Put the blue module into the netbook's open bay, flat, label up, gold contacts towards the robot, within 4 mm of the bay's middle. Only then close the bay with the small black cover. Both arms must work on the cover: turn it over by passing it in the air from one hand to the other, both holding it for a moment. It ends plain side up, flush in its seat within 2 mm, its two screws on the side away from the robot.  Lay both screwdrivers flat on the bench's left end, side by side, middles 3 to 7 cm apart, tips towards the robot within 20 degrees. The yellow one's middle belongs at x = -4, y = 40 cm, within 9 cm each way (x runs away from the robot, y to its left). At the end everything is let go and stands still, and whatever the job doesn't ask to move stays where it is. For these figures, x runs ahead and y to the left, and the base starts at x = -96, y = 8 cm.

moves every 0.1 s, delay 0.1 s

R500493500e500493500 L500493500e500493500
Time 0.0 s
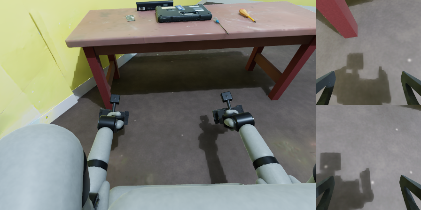C546 R583654383512566574597476506089e575602266 L441654381484565574598520503089e455602264

R502485500e501485501 L499486500e500486500
R502479500e501480500 L500479500e500481499
R502478501e500478501 L499478500e500479499
R502479500e500476501 L498478499e500476500
R503478500e501476501 L499478499e499477500
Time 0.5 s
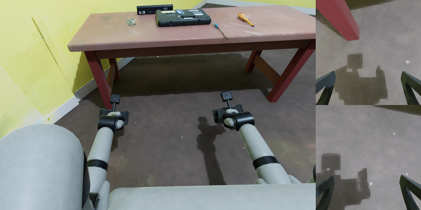C546 R581654386513566574597476504089e572603268 L439655385486565574598520501089e451603268

R503477500e501477500 L499478500e499478500
R503478500e501477500 L498478500e500478500
R502478500e501477501 L499478500e500478500
R503477500e501477501 L499478500e499478500
R503477500e501477501 L499478500e499478500
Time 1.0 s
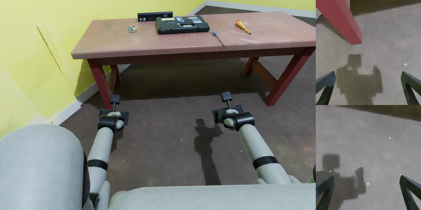C546 R586655388512566574597476505089e578604270 L445656386485565574598520502089e458604269

R503478500e501477501 L499478499e500478499
R503478500e501477501 L499478500e499478499
R502477500e501477501 L499478500e499478500
R503478500e501477501 L499478500e499478499
R503478500e501477501 L499478500e500478499
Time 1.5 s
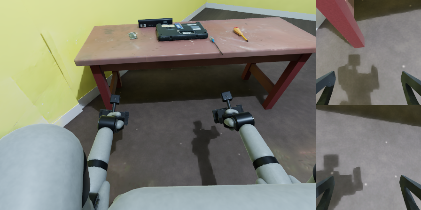C546 R585656382512566574597476505089e576605264 L443657381485566574598520502089e456605264

R503477500e501477501 L499478500e500478499
R503478500e501477501 L499478500e499478499
R503478500e501477501 L499478499e499478499
R502477500e501477501 L499478499e499478499
R502477500e501477501 L499477500e499478500
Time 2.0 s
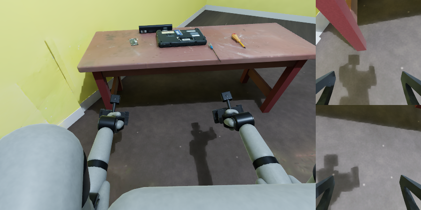C546 R583654387512566574597476505089e575603269 L441655385485566574598520502089e455603268

R503478500e501477501 L499477500e500478500
R503478500e501478501 L499478500e500478499
R503478500e501478501 L499478500e499478499
R502478500e501478501 L499478500e499478500
R503478500e501477501 L499478499e499478499
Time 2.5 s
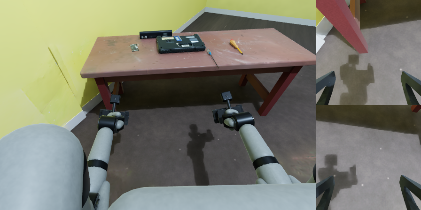C546 R580654379513566574597476504089e571603262 L439655379486566574598520501089e451603262

R503478500e501477501 L499477500e499478499
R503477500e501477501 L499477500e500478500
R502477500e501477501 L499478499e500478499
R502478500e501477501 L499478499e499478499
R503478500e501477501 L499477500e499478500
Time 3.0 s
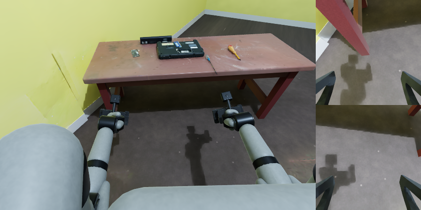C546 R582652387511566575597476506089e576601269 L441653383484566574598520503089e456601266

R503478500e501477501 L498477500e499478500
R503477500e501477501 L499478500e500478500
R503478500e501477501 L499478500e499478500
R502478500e501477501 L499478500e499478499
R503477500e501477501 L499478500e499478499
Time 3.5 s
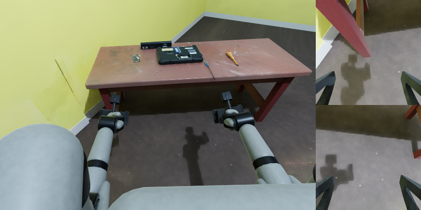C546 R582654385512566574597476505089e574603267 L440655383485566574598520502089e453603266

R503478500e501477501 L498478500e499478499
R503478500e501477501 L499477499e499478499
R502478500e501477501 L499477500e499478499
R503477500e501477501 L499478500e500478500
R503477500e501477501 L499478500e500478499
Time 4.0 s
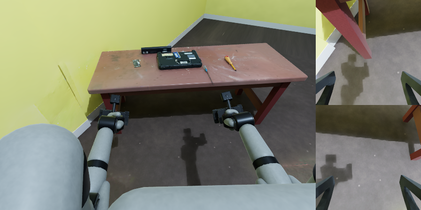C546 R583654384512566574597476505089e575603267 L441655383485566574598520502089e454603266

R502478500e501477501 L499477500e499478499
R503478500e501477501 L499477500e499478499
R503477500e501477501 L499477500e499478499
R503478500e501477501 L499478500e499478499
R502478500e501477501 L499477500e499478499
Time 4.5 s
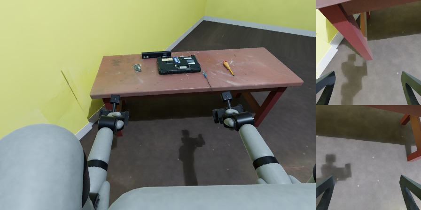C546 R582654385512566574597476505089e574602267 L440655383485566574598520502089e454602266

R503478500e501477501 L499477500e499478499
R503478500e501477500 L499477500e499478499
R503478500e501477501 L499478500e499478499
R503477500e501477501 L499478500e499478499
R503477500e501477501 L499477500e500478499
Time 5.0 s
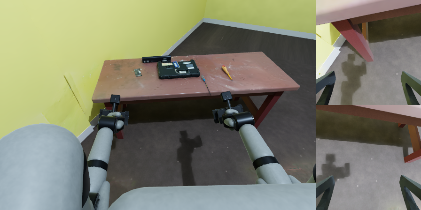C546 R583654386512566574597476505089e575603268 L441655384485566574598520502089e454603267

R501478500e501477501 L499477500e500478499
R502478500e501477501 L499477500e499478499
R502485500e501485500 L499485500e499485500
R502492500e500492500 L499492499e499492499
R501497500e501497500 L499496500e500497499
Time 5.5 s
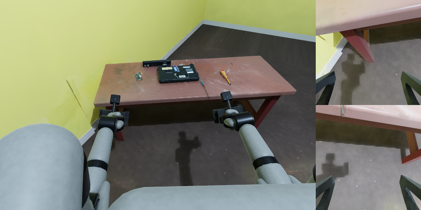C547 R584653381513566574597476504089e576602263 L442654380485566574598520501089e454602263

R502499500e501498500 L499498500e500499500
R502499500e501498500 Le500499500
R502500499
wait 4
R496497496497493498500 L503497496497506502500
R492494493495485496500 L505495493495513503500
R489489490492477493500 L506493488492520506500
R490488487490473491500 L506493484489524508500
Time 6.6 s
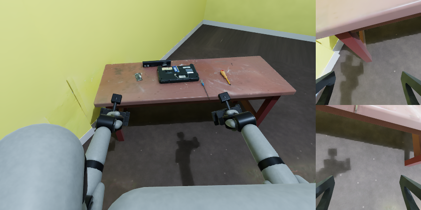C546 R579652383503570572595475520089e581598267 L444652382493569572597522489089e449599265

R490484488491471491500 L507490484489526508500
R492482489491471490500 L504487486490526509500
R490484488491470490500 L503487486490526509500
R488483489491470491500 L504489485489526509500
R490482490491470491500 L503487486490525509500
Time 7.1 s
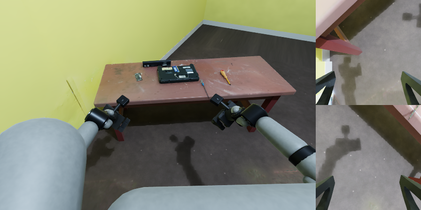C546 R571648375480583553566472569089e599584268 L450649373515582555578524442089e431586265

R489482490491470491500 L504486487491526509500
R490483490492471490500 L505486487491526509500
R490485489493471490500 L504487487491526509500
R489486488494470491500 L504487488493527509500
R489486488494470491500 L503488487494527509500
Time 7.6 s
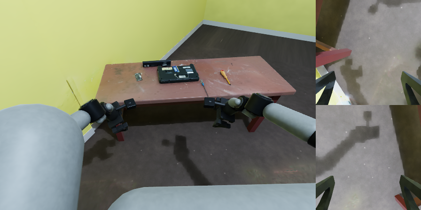C546 R562642368472592526516478596089e607568275 L456644365525592530538519410089e421570270

R489487488495470491495 L503491485494526509500
R487488488497470492495 L504492485495526508500
R487489487498469492493 L506492485496527508493
R486491486498469492500 L505493485497528508493
R486491487499469493493 L506493485498528508493
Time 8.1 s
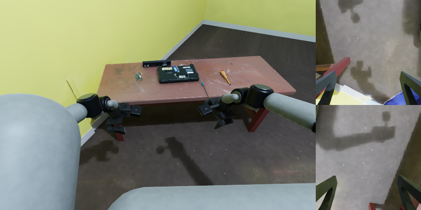C546 R556638360477597505459486590081e607561280 L461640357522597509488512401084e418560272

R483491488500469494495 L505494485499527508500
R483491487501469494492 L506495484500528507493
R483492487502468495495 L507496484501528506494
R483493487503468495491 L507495484501528506492
R483493488503469495494 L508495484502528505495
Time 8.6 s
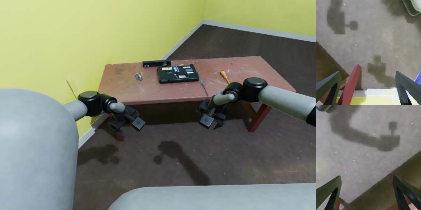C546 R549634352487599496416491554069e605558284 L466638348513599500440508420072e418556274

R482493487503468496491 L508495485502528505493
R483493488504468496494 L508496484502528506495
R483493488504469496491 L508496485502528506492
R482493488503470496495 L510495486502527505495
R485493492503476497495 L509496490502521503495
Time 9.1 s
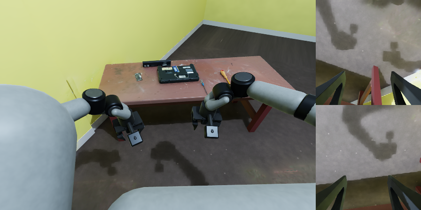C546 R541632344497600497400497500054e601557288 L470637340503600498409502460060e418554275

R489495495502482498500 L508496492501516502500
R494497497501490499500 L504498497501508501500
R495498499501496500500 L503498500
R499498501
R499498500
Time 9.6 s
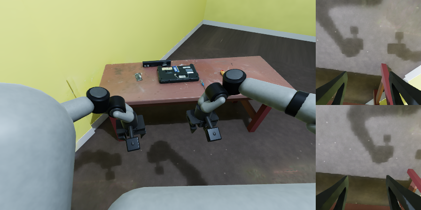C546 R538631342500600499402500479051e598557291 L472636337500600499403500477057e419553276

R499498500
R499498500
R499498500
R499498500
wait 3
B505500501
B510501501
B515501500
B518501500
B519501500
B519502500
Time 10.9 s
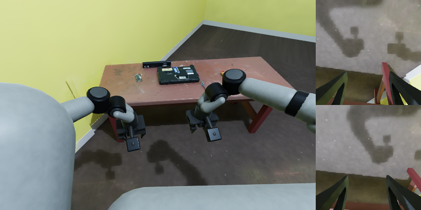C546 R534633342500600500402499479051e593559291 L468638338500600499402500478057e414555278

B519502500
B519502500
B519502500
B518502500
B518502500
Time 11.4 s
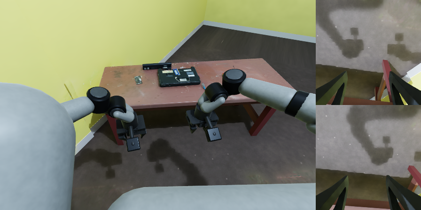C546 R539635340500600500402499479051e599561289 L474640336500600499403500478057e420557275

B518502500
B519501500
B519501500
B519501500
B519502500
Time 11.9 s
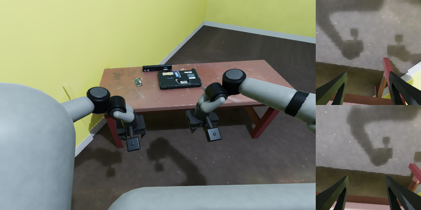C546 R537635343500600500402499478051e597561292 L472640338500600499403500477057e418557277

B519502500
B519502500
B519502500
B519502500
B519502500
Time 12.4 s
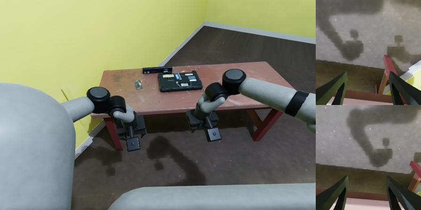C546 R542634342500600500402499479051e601559291 L476638337500600499403500478057e422556276

B519502500
B519502500
B519502500
B519502500
B519502500
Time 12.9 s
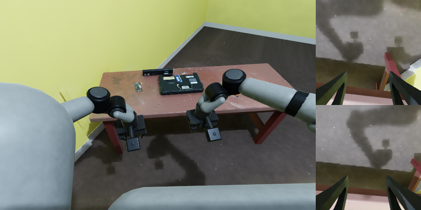C546 R539634342500600500403499477051e599560292 L473639337500600499403500476057e420556275

B519502500
B519501500
B519501500
B518501500
B518502500
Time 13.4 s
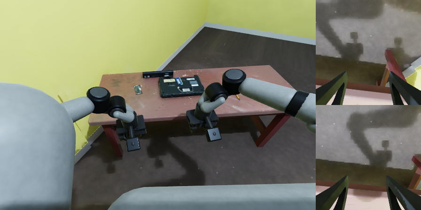C545 R542632345500600500402499479051e602557294 L477636341500600499403500478057e423554280

B518502500
B519502500
B519502500
B519502500
B519502500
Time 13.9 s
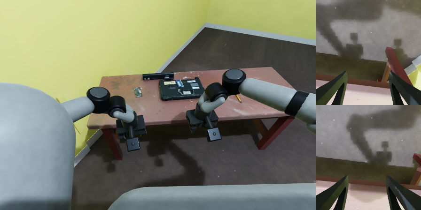C546 R541636345500600500402499478051e602562294 L476641340500600499403500477057e422558279

B519502500
B519502500
B519502500
B519502500
B519502500
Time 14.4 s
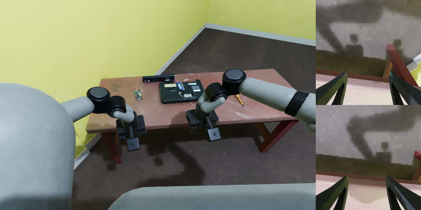C546 R539633341500600500402499478051e599559290 L473638337500600499403500478057e419556276

B519501500
B519501500
B519501500
B519502500
B519502500
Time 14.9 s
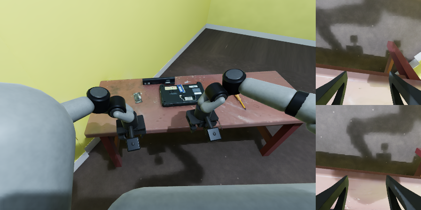C546 R538634342500600500402499479051e597559291 L472638338500600499402500478057e418556277

B519502500
B519502500
B519502500
B519502500
B518502500
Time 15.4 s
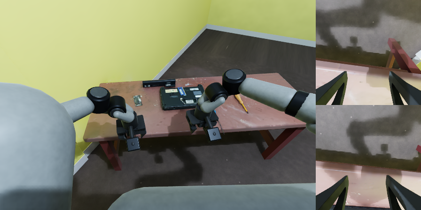C546 R537634342500600500402499479051e597560291 L471639338500600499403500478057e417556277

B518502500
B518502500
B519502500
B519502500
B519501500
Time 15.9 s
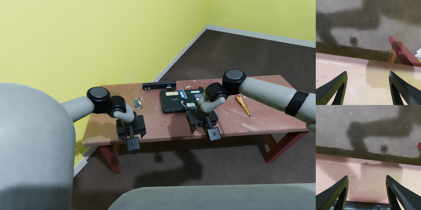C546 R539632344500600500402499479051e599558293 L473637340500600499403500478057e419554279

B519501500
B519501500
B519502500
B519502500
B519502500
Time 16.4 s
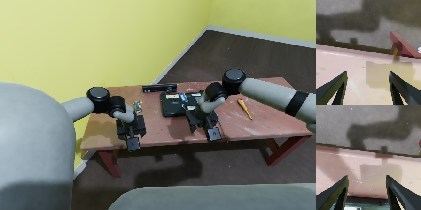C546 R539631342500600500402499479051e598557291 L473636338500600499402500478057e419553277

B519502500
B519502500
B519502500
B519502500
B519502500
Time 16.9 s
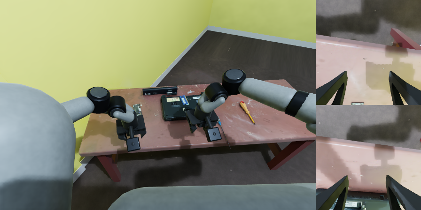C546 R537635342500600500402499479051e597561290 L472640338500600499402500478057e417557277

B519502500
B519502500
B519502500
B519501500
B519501500
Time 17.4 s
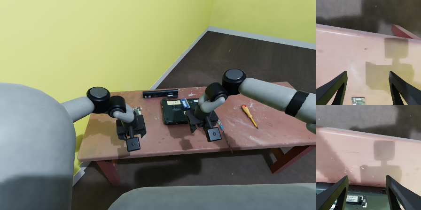C546 R538634344500600500402499478051e598560293 L473639339500600499403500477057e419556277

B518501500
B518502500
B518502500
B519502500
B519502500
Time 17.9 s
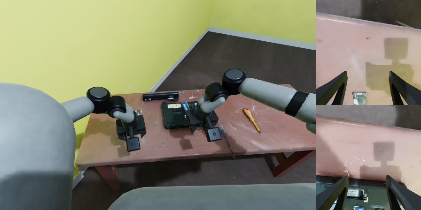C546 R539636343500600500402499478051e599562292 L473641338500600499403500477057e419558277

B519502500
B519502500
B519502500
B519502500
B519502500
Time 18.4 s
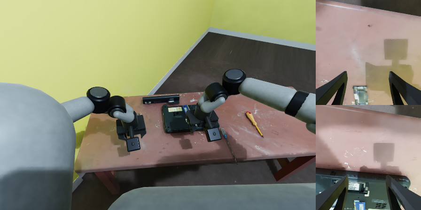C546 R535635340500600500402499479051e595561288 L470640335500600499403500478057e416558274

B519502500
B519502500
B519501500
B519501500
B519501500
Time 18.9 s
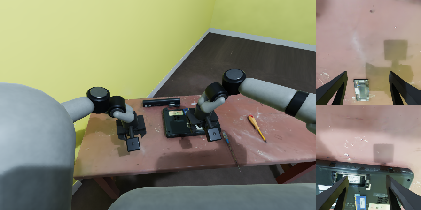C546 R541635342500600500402499479051e601561291 L476640338500600499403500478057e422557277

B519502500
B519502500
B519502500
B519502500
B519502500
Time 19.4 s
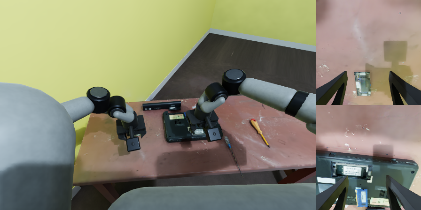C546 R538634344500600500402499478051e598560294 L472639339500600499403500477057e419557278

B519502500
B519502500
B518502500
B518502500
B518502500
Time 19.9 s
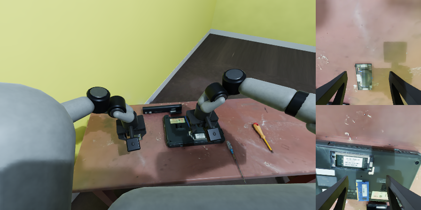C546 R535634342500600500402499480051e594560290 L470639338500600499402500479057e415556277

B519502500
B519501500
B519501500
B519501500
B519502500
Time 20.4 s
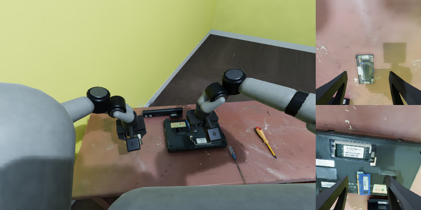C547 R540637342500600500402499478051e600563291 L475642337500600499403500477057e421559276

B519502500
B519502500
B519502500
B519502500
B519502500
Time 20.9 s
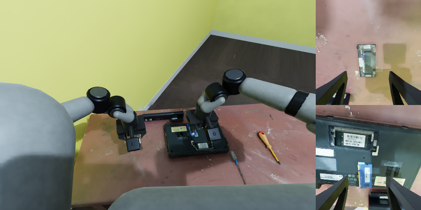C546 R536638343500600500402499478051e596564292 L471643338500600499403500478057e417561277

B519502500
B519502500
B519502500
B519502500
B514501500
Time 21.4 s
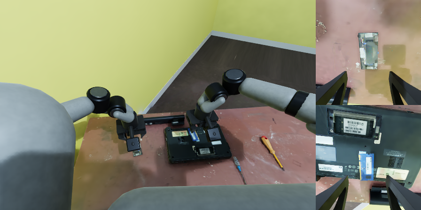C546 R539632341500600500402499479051e598558289 L474637337500600499402500478057e419554276

B509501500
hold
hold
hold
hold
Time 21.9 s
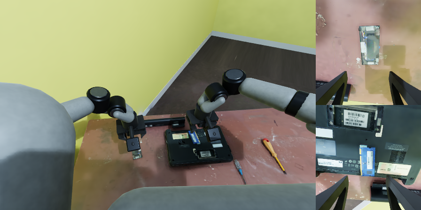C546 R538636342500600500403499477051e598562292 L473640337500600499403500476057e420558275

R499508504 L498509504
R498517507502500500500 L496519507500499501500
R496525508 L496531509499498500500
R495533503501499501500 L499538508499498499500
R496530500 L500534504
R496522497 L503527499
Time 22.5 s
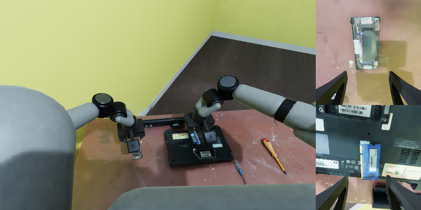C546 R538646346500600504403501477051e595568292 L470653341499600500403499474056e423565277

R497515498 L503518499
R498512499 L501513500
R499507499 L501507500
R498502498 L500503500
hold
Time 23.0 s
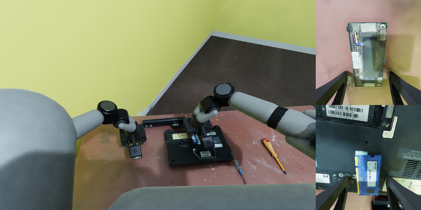C546 R537652346500600504403501476051e592573291 L471660340500600499403500474056e426570277

hold
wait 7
L500500500
L500502500
hold
hold
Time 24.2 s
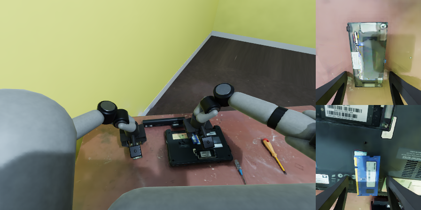C546 R537652346500600503403500476051e592573291 L471660340500600499403500475056e426570277

hold
hold
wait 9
R500499500500500500472 L500501499500499500474
R500499500500500500472 L499501499500499500474
R500500500500500500485 L500501498500500500486
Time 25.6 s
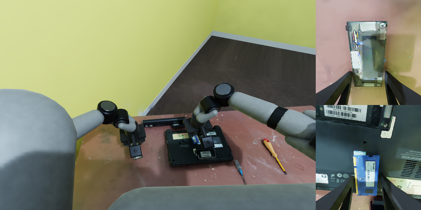C546 R537652346499600503403500476033e592573291 L471660341500600500403500474042e427571278

R500500500500500500494 L501502498499500500492
R500499500500500500494 L500501498499500500492
R501499501500500500494 L500501498500500500492
R500499501500500500504 L499501498
L500501498
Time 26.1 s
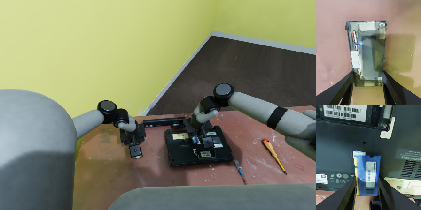C546 R537652346499600503403500476029e592573291 L471660341501600500403501474039e427571278

L500500498
L500501498
L500500498
L500500498
L500500498
L500500498
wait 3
R501488498500504500500 L500493498
R501477496500507500500 L500485499
R504479490500517500500 L498479502
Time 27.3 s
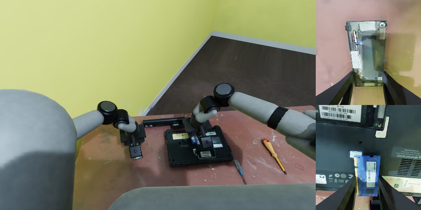C546 R535650345498600502402498480029e594572291 L471660340501600499403500475039e426570277

R511487488500527499500 L497473508
R513495480498531499500 L497470511
R512499475497531499500 L497471511
R510498475497531499500 L497473509
R510497476497531500500 L497474509
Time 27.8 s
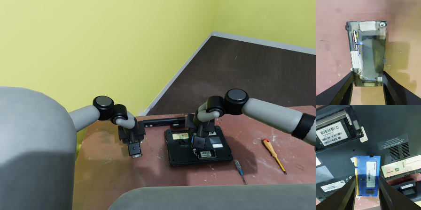C546 R537643340499600505404497528029e604569282 L471652338501600498403501475039e423565276

R509497476497531500500 L497480509
R509497475497531499500 L497487509
R507496475497530500500e509491488 L498491508
R507496477497530500500e507490492 L499492508
R509495480498531500500 L499491508
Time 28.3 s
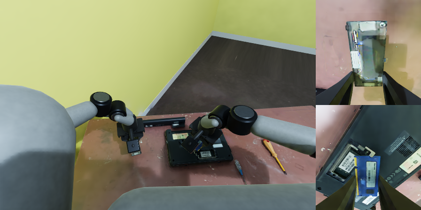C546 R540642330499600501435499576029e610569274 L471648339501600499403500475039e422563276

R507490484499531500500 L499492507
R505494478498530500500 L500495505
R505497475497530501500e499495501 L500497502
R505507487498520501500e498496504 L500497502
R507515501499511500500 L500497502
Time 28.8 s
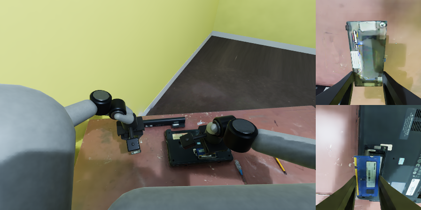C546 R543640321499600499483500599026e610569272 L471647340500600499403500475039e422562276

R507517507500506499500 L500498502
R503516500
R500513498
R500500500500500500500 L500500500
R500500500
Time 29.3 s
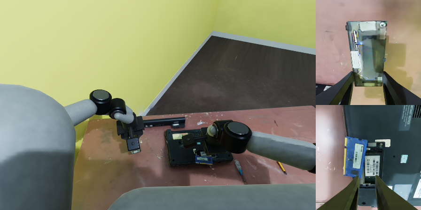C546 R546647324501600501491499600022e609572272 L471646340500600500403500475039e422562276

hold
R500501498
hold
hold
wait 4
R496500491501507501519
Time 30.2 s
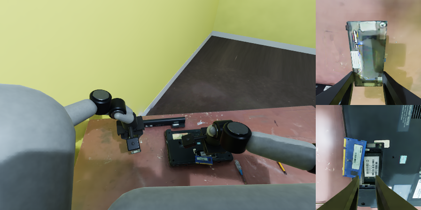C546 R546647325500600501491499600022e608572272 L471646340500600500403500475039e422562276

R492500486503513501520
R489499487502509502511
R491503494502505502510
R496506499503504501509
R496508497502504500506
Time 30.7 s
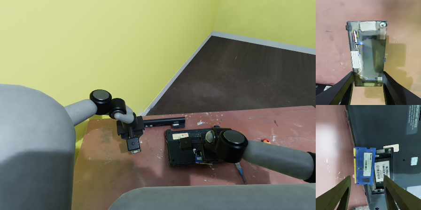C546 R543648320499600504504496600046e607576270 L471646340500600500403500475039e422562277

R497507497501504500500
R498504499
R499504499
R501505501
R500506502
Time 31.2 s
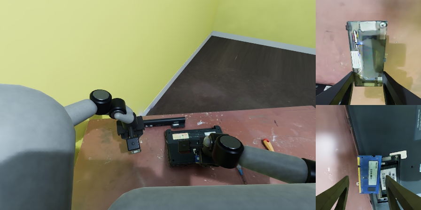C546 R542652319499600505508495600049e605579269 L471646340500600500403500475039e422562277

R500504502
R499501502
hold
hold
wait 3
R501499502500500500488
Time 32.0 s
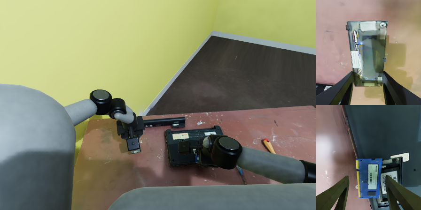C546 R542654319499600505508495600049e605580269 L471646340500600500403500475039e422562277

R501498503500500500488
R500499501500500500479
R499499500500500500486
R500499499500500500493
R500499500500500500494
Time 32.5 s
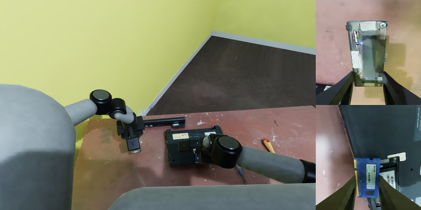C546 R542653320499600506509494599029e605580269 L471646340500600500403500475039e422562277

R500499500500500500494
R500499500500500500504
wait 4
R501486500499498500500
R502473501499497500500
R507471506496490500500
R515478510494484498500
R513493507495489498500
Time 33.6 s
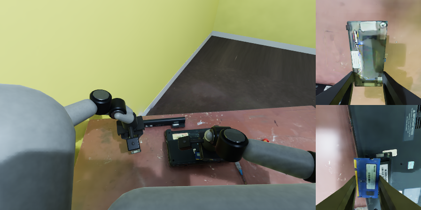C546 R542645321498600502498498600029e607575271 L471646340500600500403500475039e422562277

R508502503498497499500
R504508499e500496503
R500508497e499496504
R502506500
R501503505
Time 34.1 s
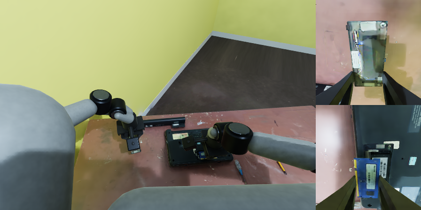C546 R546647322500600499492501600029e609570273 L471646340500600500403500475039e422562277

R500503503
R499503501
hold
hold
hold
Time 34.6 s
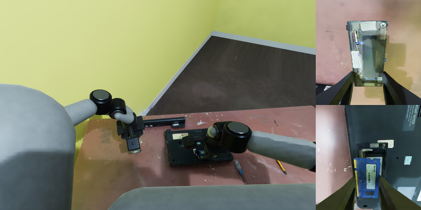C546 R546648324500600500491500600029e609571273 L471646340500600500403500475039e422562277

hold
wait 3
R500500500
R501504501
R501507502
R501508502
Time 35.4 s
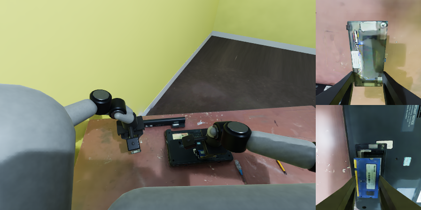C546 R546649324500600500491500600029e609571273 L471646340500600500403500475039e422562277

R500507502
R500504502
R500504501e499498503
R500505502e498498504
R501503501
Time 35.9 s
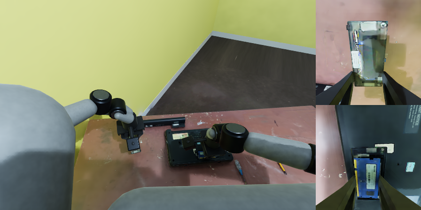C546 R546653325499600499492501600029e608573273 L471646340500600500403500475039e422562277

hold
hold
hold
hold
hold
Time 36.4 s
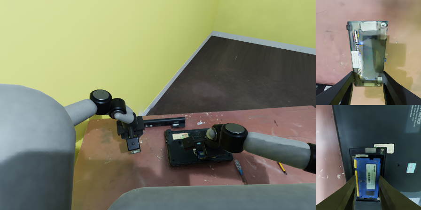C546 R547654325499600499492501600029e607572274 L471646340500600500403500475039e422562277

hold
R500499499500499500514
R499499500500499500506
hold
hold
hold
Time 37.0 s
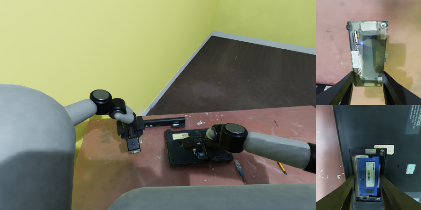C546 R546653325499600499491501600035e608572274 L471646340500600500403500475039e422562276

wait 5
R500488500497502502500 L508494498502501494490
R499476500495504505500 L516488497503502488490
R496473503488508512500 L523481495505503482490
R498479504481512517500 L526479491506503478490
R498485502478514519505 L530478489506504476490
R494490494476514520505 L528479488506504476490
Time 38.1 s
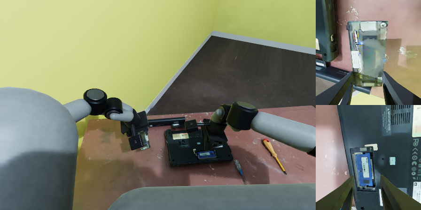C546 R544642329479596481502519598036e609571275 L483637340529595509407531480039e418560272

R492489496477514521506 L529478489507504476490
R491485500478513521500e497502506 L529478489506505476490
R491485501478513521505e497498508 L530479489506505476490
R493483503478514520500 L530478489507504476490
R493479508480514520500 L531477488506504475490
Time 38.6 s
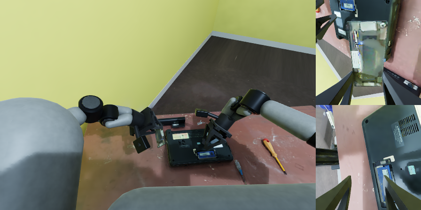C546 R541637327441567455510561579044e608574275 L500624337568571518429570494039e416563266

R492481505479514521500 L531478490506504475490
R491483502477514521505e494501507 L531478491507504477490
R491485501477514521505e495498508 L533476490506504477490
R494483504478513520506 L525481493505503481490
R495479509480514520500 L518486496504502486490
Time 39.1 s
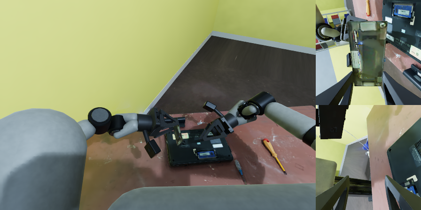C546 R538628329413522455499589546049e604577278 L515613333592535519463592508039e419573263

R493480507479514521505 L509493498502501493490
R493484503477514522500e495507499 L503498499
R482483496480511518500e498507493 Le503508495
R473479493485509513500 Le504509495
R475481492493505507500 L501502497
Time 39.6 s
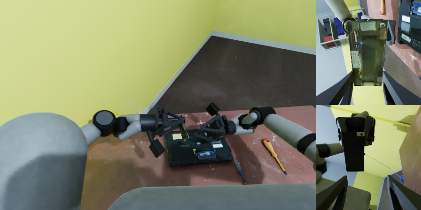C546 R532618332405479477475596515054e602581277 L518609334595525520472595512039e421578262

R483491492498501502500 L502501496
R489497493 L501501498
R492495496
R495496498
R497497498 Le504508495
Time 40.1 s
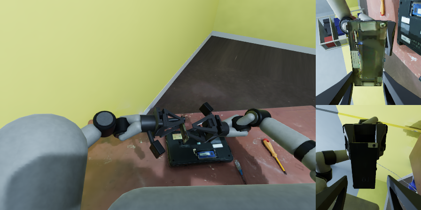C546 R524614329406474480471595513054e601585273 L518610333595525519472595512039e422580261

R498498499 Le504508495
R499498499
Re502496501
Re503495501 L499498501
hold
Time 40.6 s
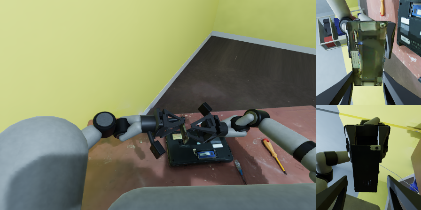C546 R523613328406473479470595512054e601585273 L518610333595525519472595511039e423582260

R504500502
R503500501
hold
hold
hold
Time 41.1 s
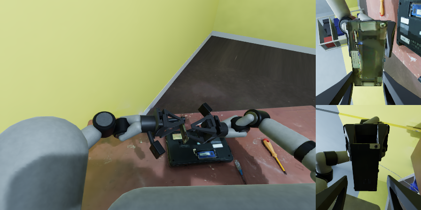C546 R523613328406473480471595512054e602585273 L518610333595526519472595511039e423582260

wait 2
R496498499499501500500
R492496498
R491495496
R494497496
R495497497499500500500
R493495497
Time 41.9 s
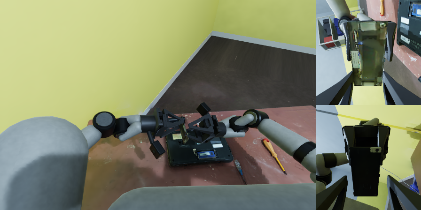C546 R521612328405474481472595512054e602585272 L518610333595526519472595512039e423582260

R492494497500500500500
R494496497
R496497498
R498498498
R499497499
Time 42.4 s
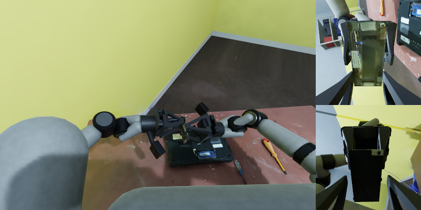C546 R519611327405475482473595512054e601586271 L518610333595526519472595512039e423582260

R499497499
R499497499
R499497499
R499498499
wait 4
R500499500500500500476
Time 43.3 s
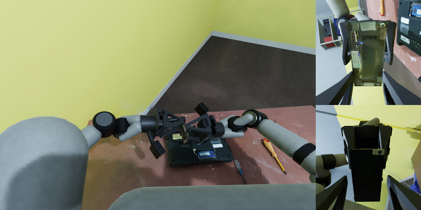C546 R519611327405475482473595512054e601586271 L518610333595526519472595512039e423582260

R500499500500500500476
R500499500500500500487
R500499500500500500492
R500499500500500500492
R500499500500500500492
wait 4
L500499500500500500521
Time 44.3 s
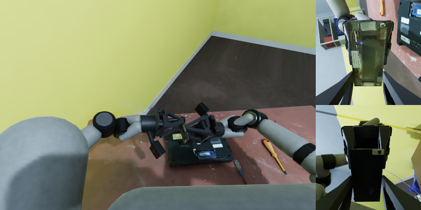C546 R519611327405475482473595512039e601586271 L518610333595526519472595512039e423582260

L500499500500500500521
L500499500500500500514
hold
hold
hold
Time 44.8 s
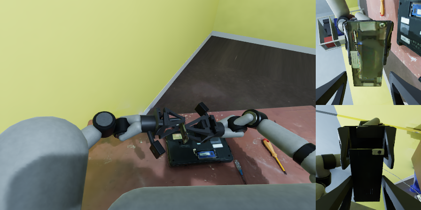C546 R519611327405475481472595512039e602586271 L518610333595526519472595512057e422581260

hold
R509503500503498496490 L486496497
R518507500506496493490 L472492495
R520510497514491486490 L455497490498499506500
R518510496520488481490 L447505485495498510500
R515508494523486479490 L443512482494497514500e472446483
R515507495523485479490 L443517482493496517500e477439488
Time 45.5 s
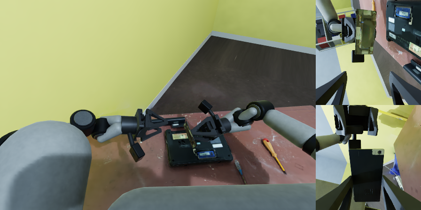C546 R525616325406499466489595529039e606578274 L500609328592535520463592509057e413566255

R516509494522485479490 L446520478492496517500
R516509495522485479490 L444520478492496518500
R516509495523486479490 L443517481493496519500
R517510496523486478490 L443516481493496518500
R518510496523486478490 L444514481494496517500
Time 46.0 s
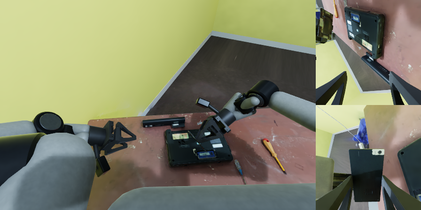C546 R532621321425547453507576564039e611566277 L473619318575563520437577494057e408534254

R518510497523486479490 L443513484495496517500
R517508497523485479490 L441513485495496518500e507473495
R518509497522486478490 L442513485494496518500e505481492
R517507498523486479490 L444511487495496518500
R518507499523486479490 L445511487495496518500
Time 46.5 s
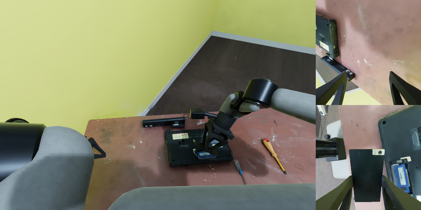C546 R539626318461585465508541591039e613555277 L446627308553583516419555480057e411519254

R518507499522486478490 L440514482494496519500
R517506500523486479490e495477505 L441514482494496518500
R511512507519489484490e492487509 L442516479493496518500e500498497
R508518515514492489490 L443516478493496518500e499502497
R503525520508496494490 L447514483494496516500
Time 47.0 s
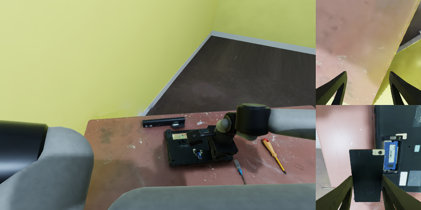C546 R546634316496600494494506600039e612548278 L418635298523597507408524469057e413515254

R499528513502499498490 L447512485495496516500
R497522513 L457512484495497513500
R497518508 L469509488496498510500
R498511507 L483504496499499506500
R498508506 L493501501
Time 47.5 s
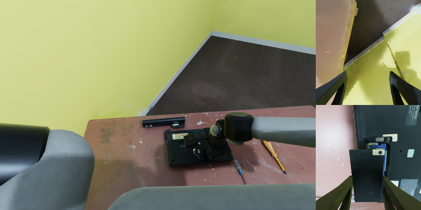C546 R547645322500600497493503600039e608555281 L397640290502600499407501462057e413517255

R498505504 L498500501
R499503504
R500501504
R500500504
R499500503
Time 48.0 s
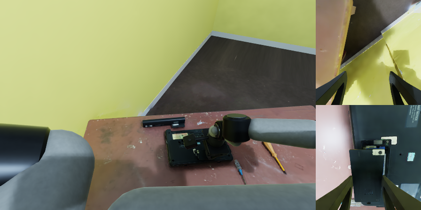C546 R547647323500600497493503600039e608556281 L397640291500600499407500463057e412517255

R499500503
R500500503
hold
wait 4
R499502501
R498506502501499500490
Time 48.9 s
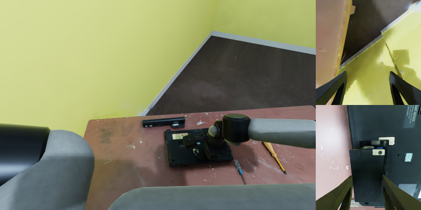C546 R547647323500600499492501600039e607557282 L396640291500600500407500463057e412517255

R498508502
R498507501
R499506501
R498504502
R499505502
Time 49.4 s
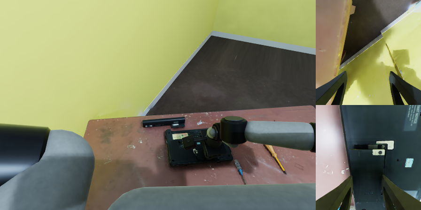C546 R546651325500600499492501600039e606559282 L396640291500600500407500463057e412517255

R499505502
R499502501
hold
hold
hold
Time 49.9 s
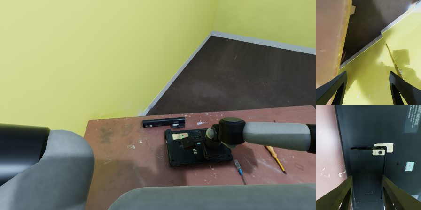C546 R546652325500600499492501600039e606560282 L396640291500600500407500463057e412517255

hold
R499499500500500500514
R500499500499500500508
R500499500500500500505
hold
hold
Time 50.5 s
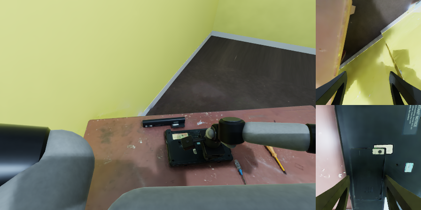C546 R546652325500600499491501600047e606560282 L396640291500600500407500463057e412517255

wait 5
R501485500
R501470500500499500500
R520472503501486499500
R539483505502474497500
R556494504502471495500
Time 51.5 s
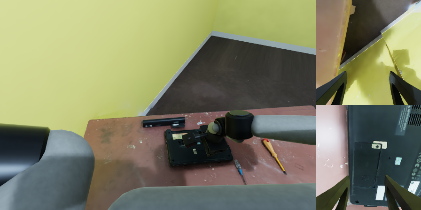C546 R547644326498600501476499597047e609552281 L396640291500600500407500463057e412517255

R556497506503471495500
R554498507503470495500
R551499505503469496500
R551499506504469497500
R551498507504470497500
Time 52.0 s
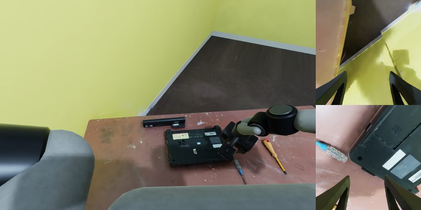C546 R575643329501600506427497569047e619537272 L400640293500600500407500463057e416517257

R550497508504470496500
R548497507503470497500
R547497506503469497500
R548498506503469497500
R547501505502472497500
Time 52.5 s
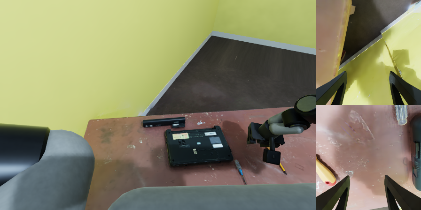C546 R600643333500599514401498517047e620533270 L400640293500600500407500463057e416517257

R547504505502475498500
R536511500500486499500
R526515498499496500500
R509510500
R500504501
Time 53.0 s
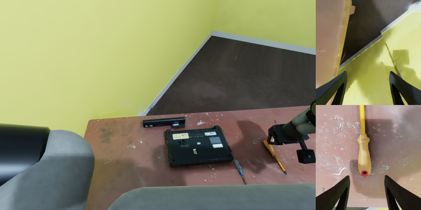C546 R621646335500599517401502490047e620536272 L400640293500600500407500463057e416517257

R497500501
R498500502
R498500502
R497500501
hold
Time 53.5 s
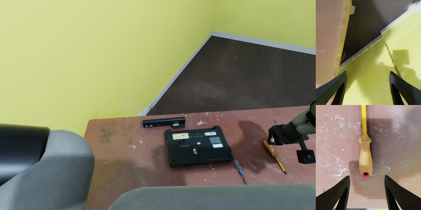C546 R621646336499599517401501489047e619537272 L400640293500600500407500463057e416517257

hold
hold
R501508502
R502516504
R501515502
R498512501
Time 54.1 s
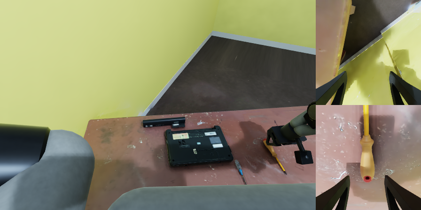C546 R621650336499599517401501489047e619540274 L400640293500600500407500463057e416517257

R500510502
R501510502
R500509500
R500504501
R500503501
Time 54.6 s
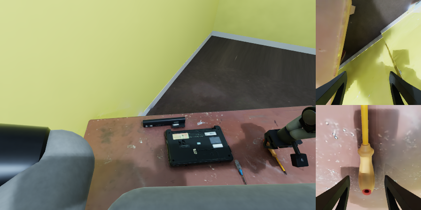C546 R621655336499599517401501489047e618544275 L400640293500600500407500463057e416517257

R500505502
R500507501
R499507500
R500504501
hold
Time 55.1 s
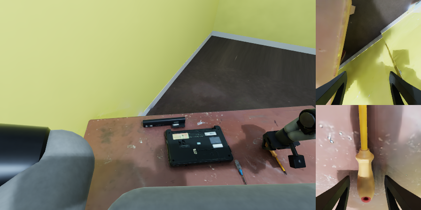C546 R621658337499599517401501489047e617546276 L400640293500600500407500463057e416517257

hold
hold
hold
R500499501500499500466
R500499500500499500466
R500499500500500500480
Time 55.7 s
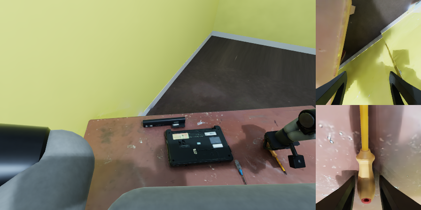C546 R621659337499599517401501489027e617546276 L400640293500600500407500463057e416517257

R500499500500500500493
R500499500500500500493
R500499500500500500493
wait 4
R500484500
R500470500
R492457500
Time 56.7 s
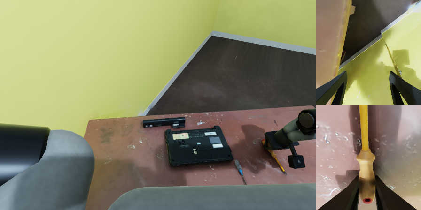C546 R619657336497599516401499488020e618545276 L400640293500600500407500463057e416517257

R487450502
R465469499
R452488498
R444498496499501500490
R440500496
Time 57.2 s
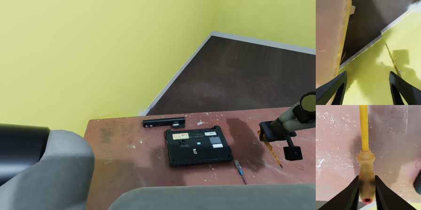C546 R605642335500599517401501489020e619534272 L400640293500600500407500463057e416517257

R440497500
R440496501501500501504
R440497499501501501490
R439499497500501501493
R439498497500500501494
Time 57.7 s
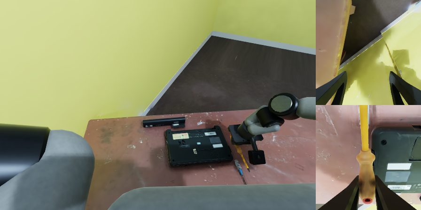C546 R576643333500599517400501492020e617537276 L400640293500600500407500463057e416517257

R438498498500499501493e491520515
R438498496e489523517
R437500496500501501490
R438501492
R436500493
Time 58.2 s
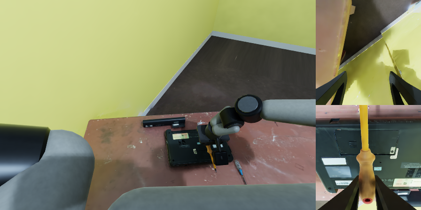C546 R547642333500598518400502493020e610546284 L400640293500600500407500463057e416517257

R436499494499499501504
R437499494
R439500494499500501490
R439500494
R438500493
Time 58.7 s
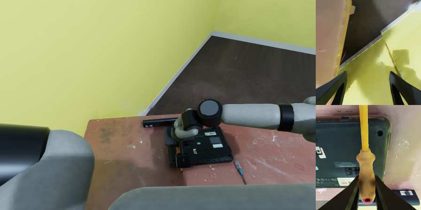C546 R517642331500598519400501493020e596559294 L400640293500600500407500463057e416517257

R437499493499500501504
R437499493
R437499493499500501490
R437498493
R438498495500500501504
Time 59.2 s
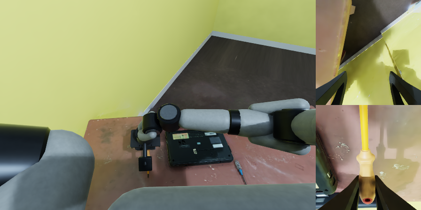C546 R488642328500598517400501495020e574570301 L400640293500600500407500463057e416517257

R437497495e443501508
R437496495500500500490e441495505
R439504494
R440511496
R453526494500500502504
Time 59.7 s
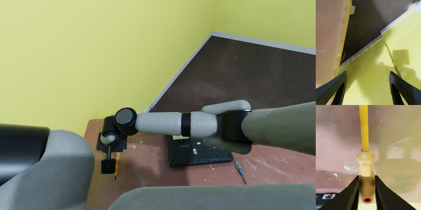C546 R459645327501598518400502497020e547572302 L400640293500600500407500463057e416517257

R464533494
R478527494499498501490
R488518495
R492506497500499502504
R495499498
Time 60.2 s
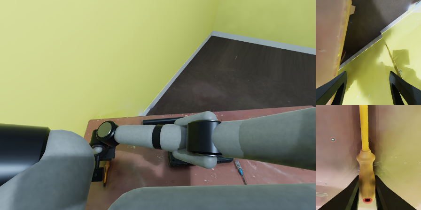C546 R448658326501598517400501497020e529573296 L400640293500600500407500463057e416517257

R497499498500499501490
R498499499
R500500499500500500504
hold
R500500500500500500490
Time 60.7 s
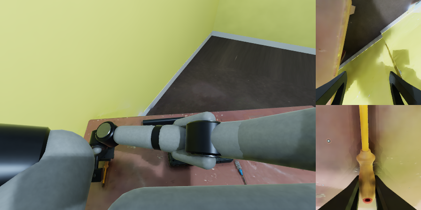C546 R447658326500599517400500496020e528573296 L400640293500600500407500463057e416517257

hold
R500499500500500500504
R500499500500500500519
R500499500500500500518
R500499500500500500512
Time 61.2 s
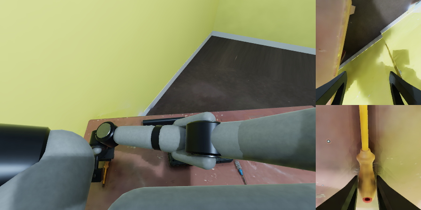C546 R447658326500598517400500496031e529573296 L400640293500600500407500463057e416517257

hold
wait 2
R500485500
R500471500
R510460500
R524459500
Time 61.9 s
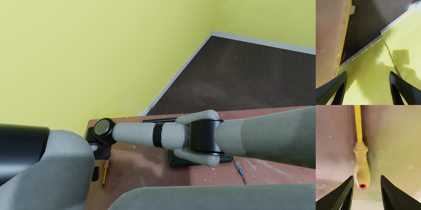C546 R446650324498599517400498495036e533573297 L400640293500600500407500463057e416517257

R546478500
R559495500
R567506499500501497500
R567507497499501497500e556483506
R563503497e553476504
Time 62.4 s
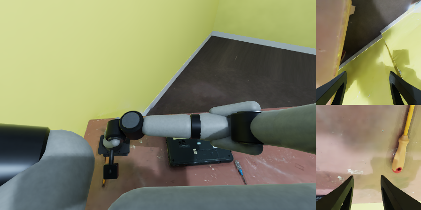C546 R467642322498599517400499495036e557572302 L400640293500600500407500463057e416517257

R561499499
R560499498
R561501495
R561501496
R561500496
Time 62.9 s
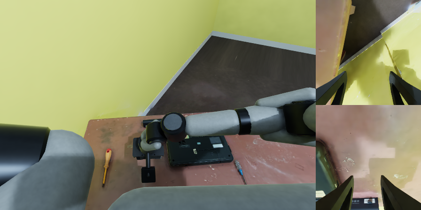C546 R496642320498599517400499495036e582562301 L400640293500600500407500463057e416517257

R561500495500500499500
R561500496
R561499497
R560498496
R560498496
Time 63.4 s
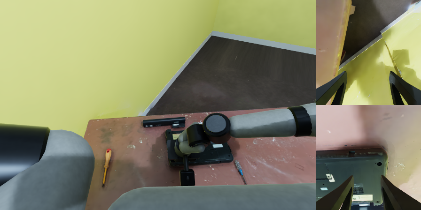C546 R525643317498599516400499495036e602549291 L400640293500600500407500463057e416517257

R560498496
R560498495
R559498494501500499500
R558497495
R559498494
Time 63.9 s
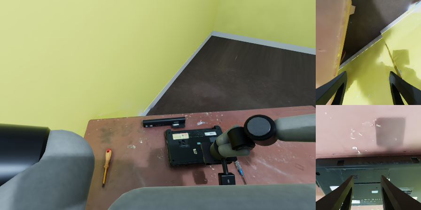C546 R553643315498599517400499494036e614536278 L400640293500600500407500463057e416517257

R558501495
R559505495
R544508496
R532511496
R515507497
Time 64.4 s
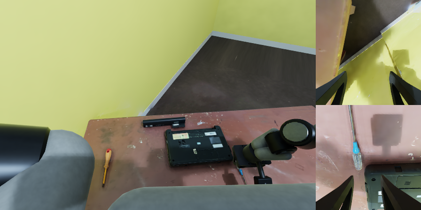C546 R578645314499598518400500495036e618528268 L400640293500600500407500463057e416517257

R504503497
hold
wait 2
R502508500499498500500
R503516501
R503514501500498500500
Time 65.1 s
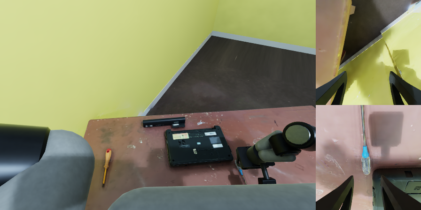C546 R582649314500599517400501494036e618530268 L400640293500600500407500463057e416517257

R498511501
R499510502
R500511501
R499508502
R499506503
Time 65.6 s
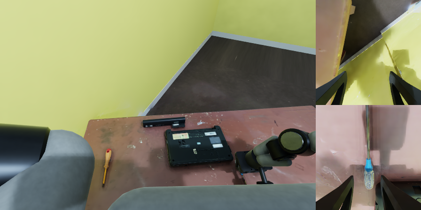C546 R582655313499599517400501493036e618534271 L400640293500600500407500463057e416517257

R499506503
R499507503
R499507503
R499504502
R499501502
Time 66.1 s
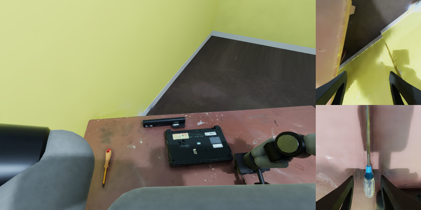C546 R582658313499599517400501493036e617536272 L400640293500600500407500463057e416517257

R499499503
R499499503
hold
hold
hold
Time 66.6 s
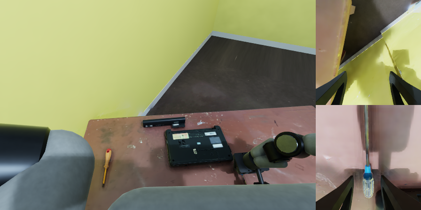C546 R582659314499599517400500493036e617537273 L400640293500600500407500463057e416517257

R500499500500499500471
R500499500500499500471
R501499500499500500484
hold
R500499500500500500495
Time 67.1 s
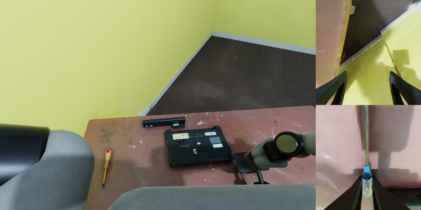C546 R582659314499598517400500492013e617537273 L400640293500600500407500463057e416517257

R500499498500500500495
R499499499500500500504
hold
R501499499500500500490
hold
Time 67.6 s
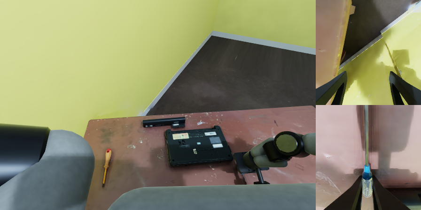C546 R582659314499598518400500492013e617537273 L400640293500600500407500463057e416517257

R500499499499500500504
hold
hold
R500485499
R500471499500500500490
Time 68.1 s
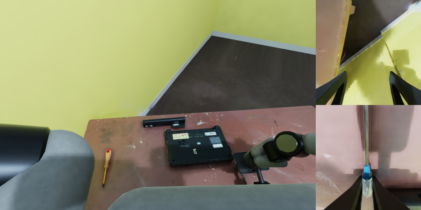C546 R581658314499599517400500492013e617536272 L400640293500600500407500463057e416517257

R492457505
R488453508501501498504
R467469510
R453488512
R442498511
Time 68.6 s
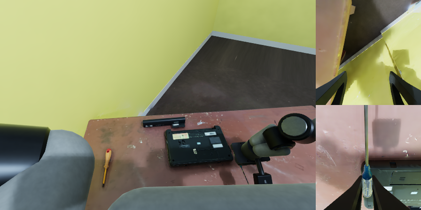C546 R573642315500599516400502493013e617528270 L400640293500600500407500464057e416517257

R436498511501500502490
R439499511
R440499510500500501504
R438499509
R439498511
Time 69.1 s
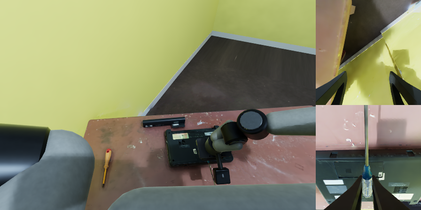C546 R544642319500599517400501493013e610539284 L400640293500600500407500463057e416517257

R441499511501501500500
R441499510501501500490e471533525
R439499509e467533523
R439500508499500501504
R440499508
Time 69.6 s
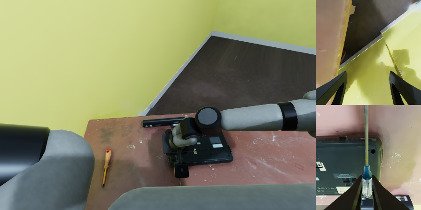C546 R515642324500598518400501494013e595553296 L400640293500600500407500463057e416517257

R439497509
R439497509500501501500
R439497508
R438497508
R437496508
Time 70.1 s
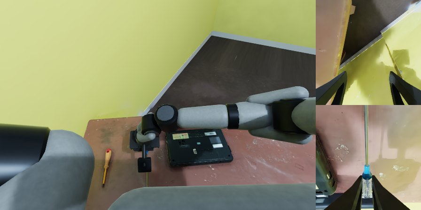C546 R487643328501598518400501495013e572564304 L400640293500600500407500463057e416517257

R441506506
R444516504500500501500
R456527500
R464531498
R478525498
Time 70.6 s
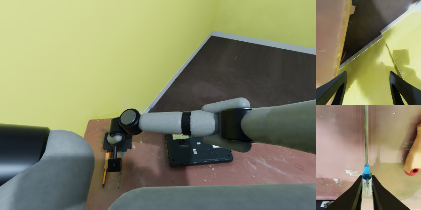C546 R463652331501599517400502497013e548571303 L400640293500600500407500463057e416517257

R489519497
R495508498
R497501500
R498499500
R498499500
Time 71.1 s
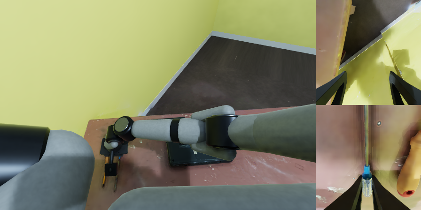C546 R459658330500599517400501496013e540573300 L400640293500600500407500463057e416517257

R499499500
R499499501
hold
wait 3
R500499500501500500517
R500499500501500500517
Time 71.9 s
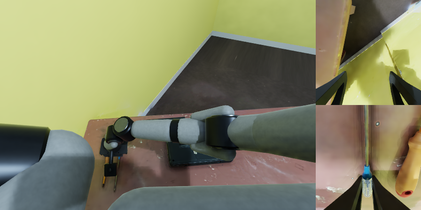C546 R459658330500599517400501496015e540573300 L400640293500600500407500463057e416517257

R500499500500500500512
hold
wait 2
R500489500
R500478500
R501466496500501500509
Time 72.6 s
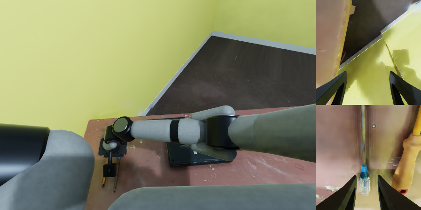C546 R458656329499599517400499495028e541573300 L400640293500600500407500463057e416517257

R505461495500501499509
R506463488500501499520
R505466485500501499516
R505475486500500498516
R505483489500500498509e505483507
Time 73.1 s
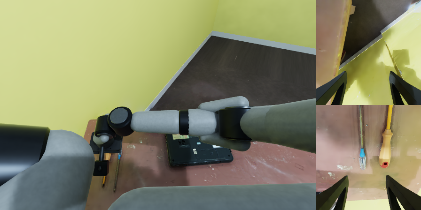C546 R457637323497598517400498495053e548569303 L400640293500600500407500463057e416517257

R505492495500501499505e503485506
R504496501
R503499502
R502500500
hold
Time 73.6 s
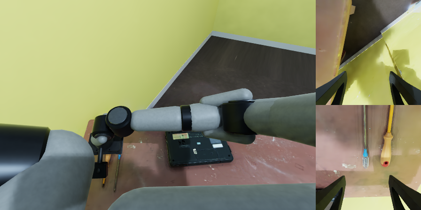C546 R458635321499598518400500496059e549566305 L400640293500600500407500463057e416517257

hold
hold
hold
hold
hold
hold
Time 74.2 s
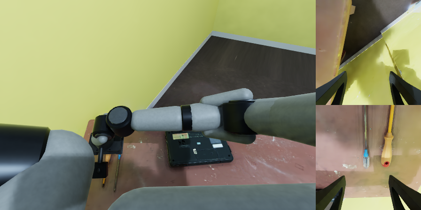C546 R459635321499598517400500496059e549566305 L400640293500600500407500463057e416517257

hold
hold
hold
hold
hold
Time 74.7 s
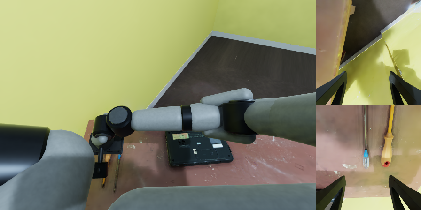C546 R459635321499598517400500496059e549566305 L400640293500600500407500463057e416517257

done
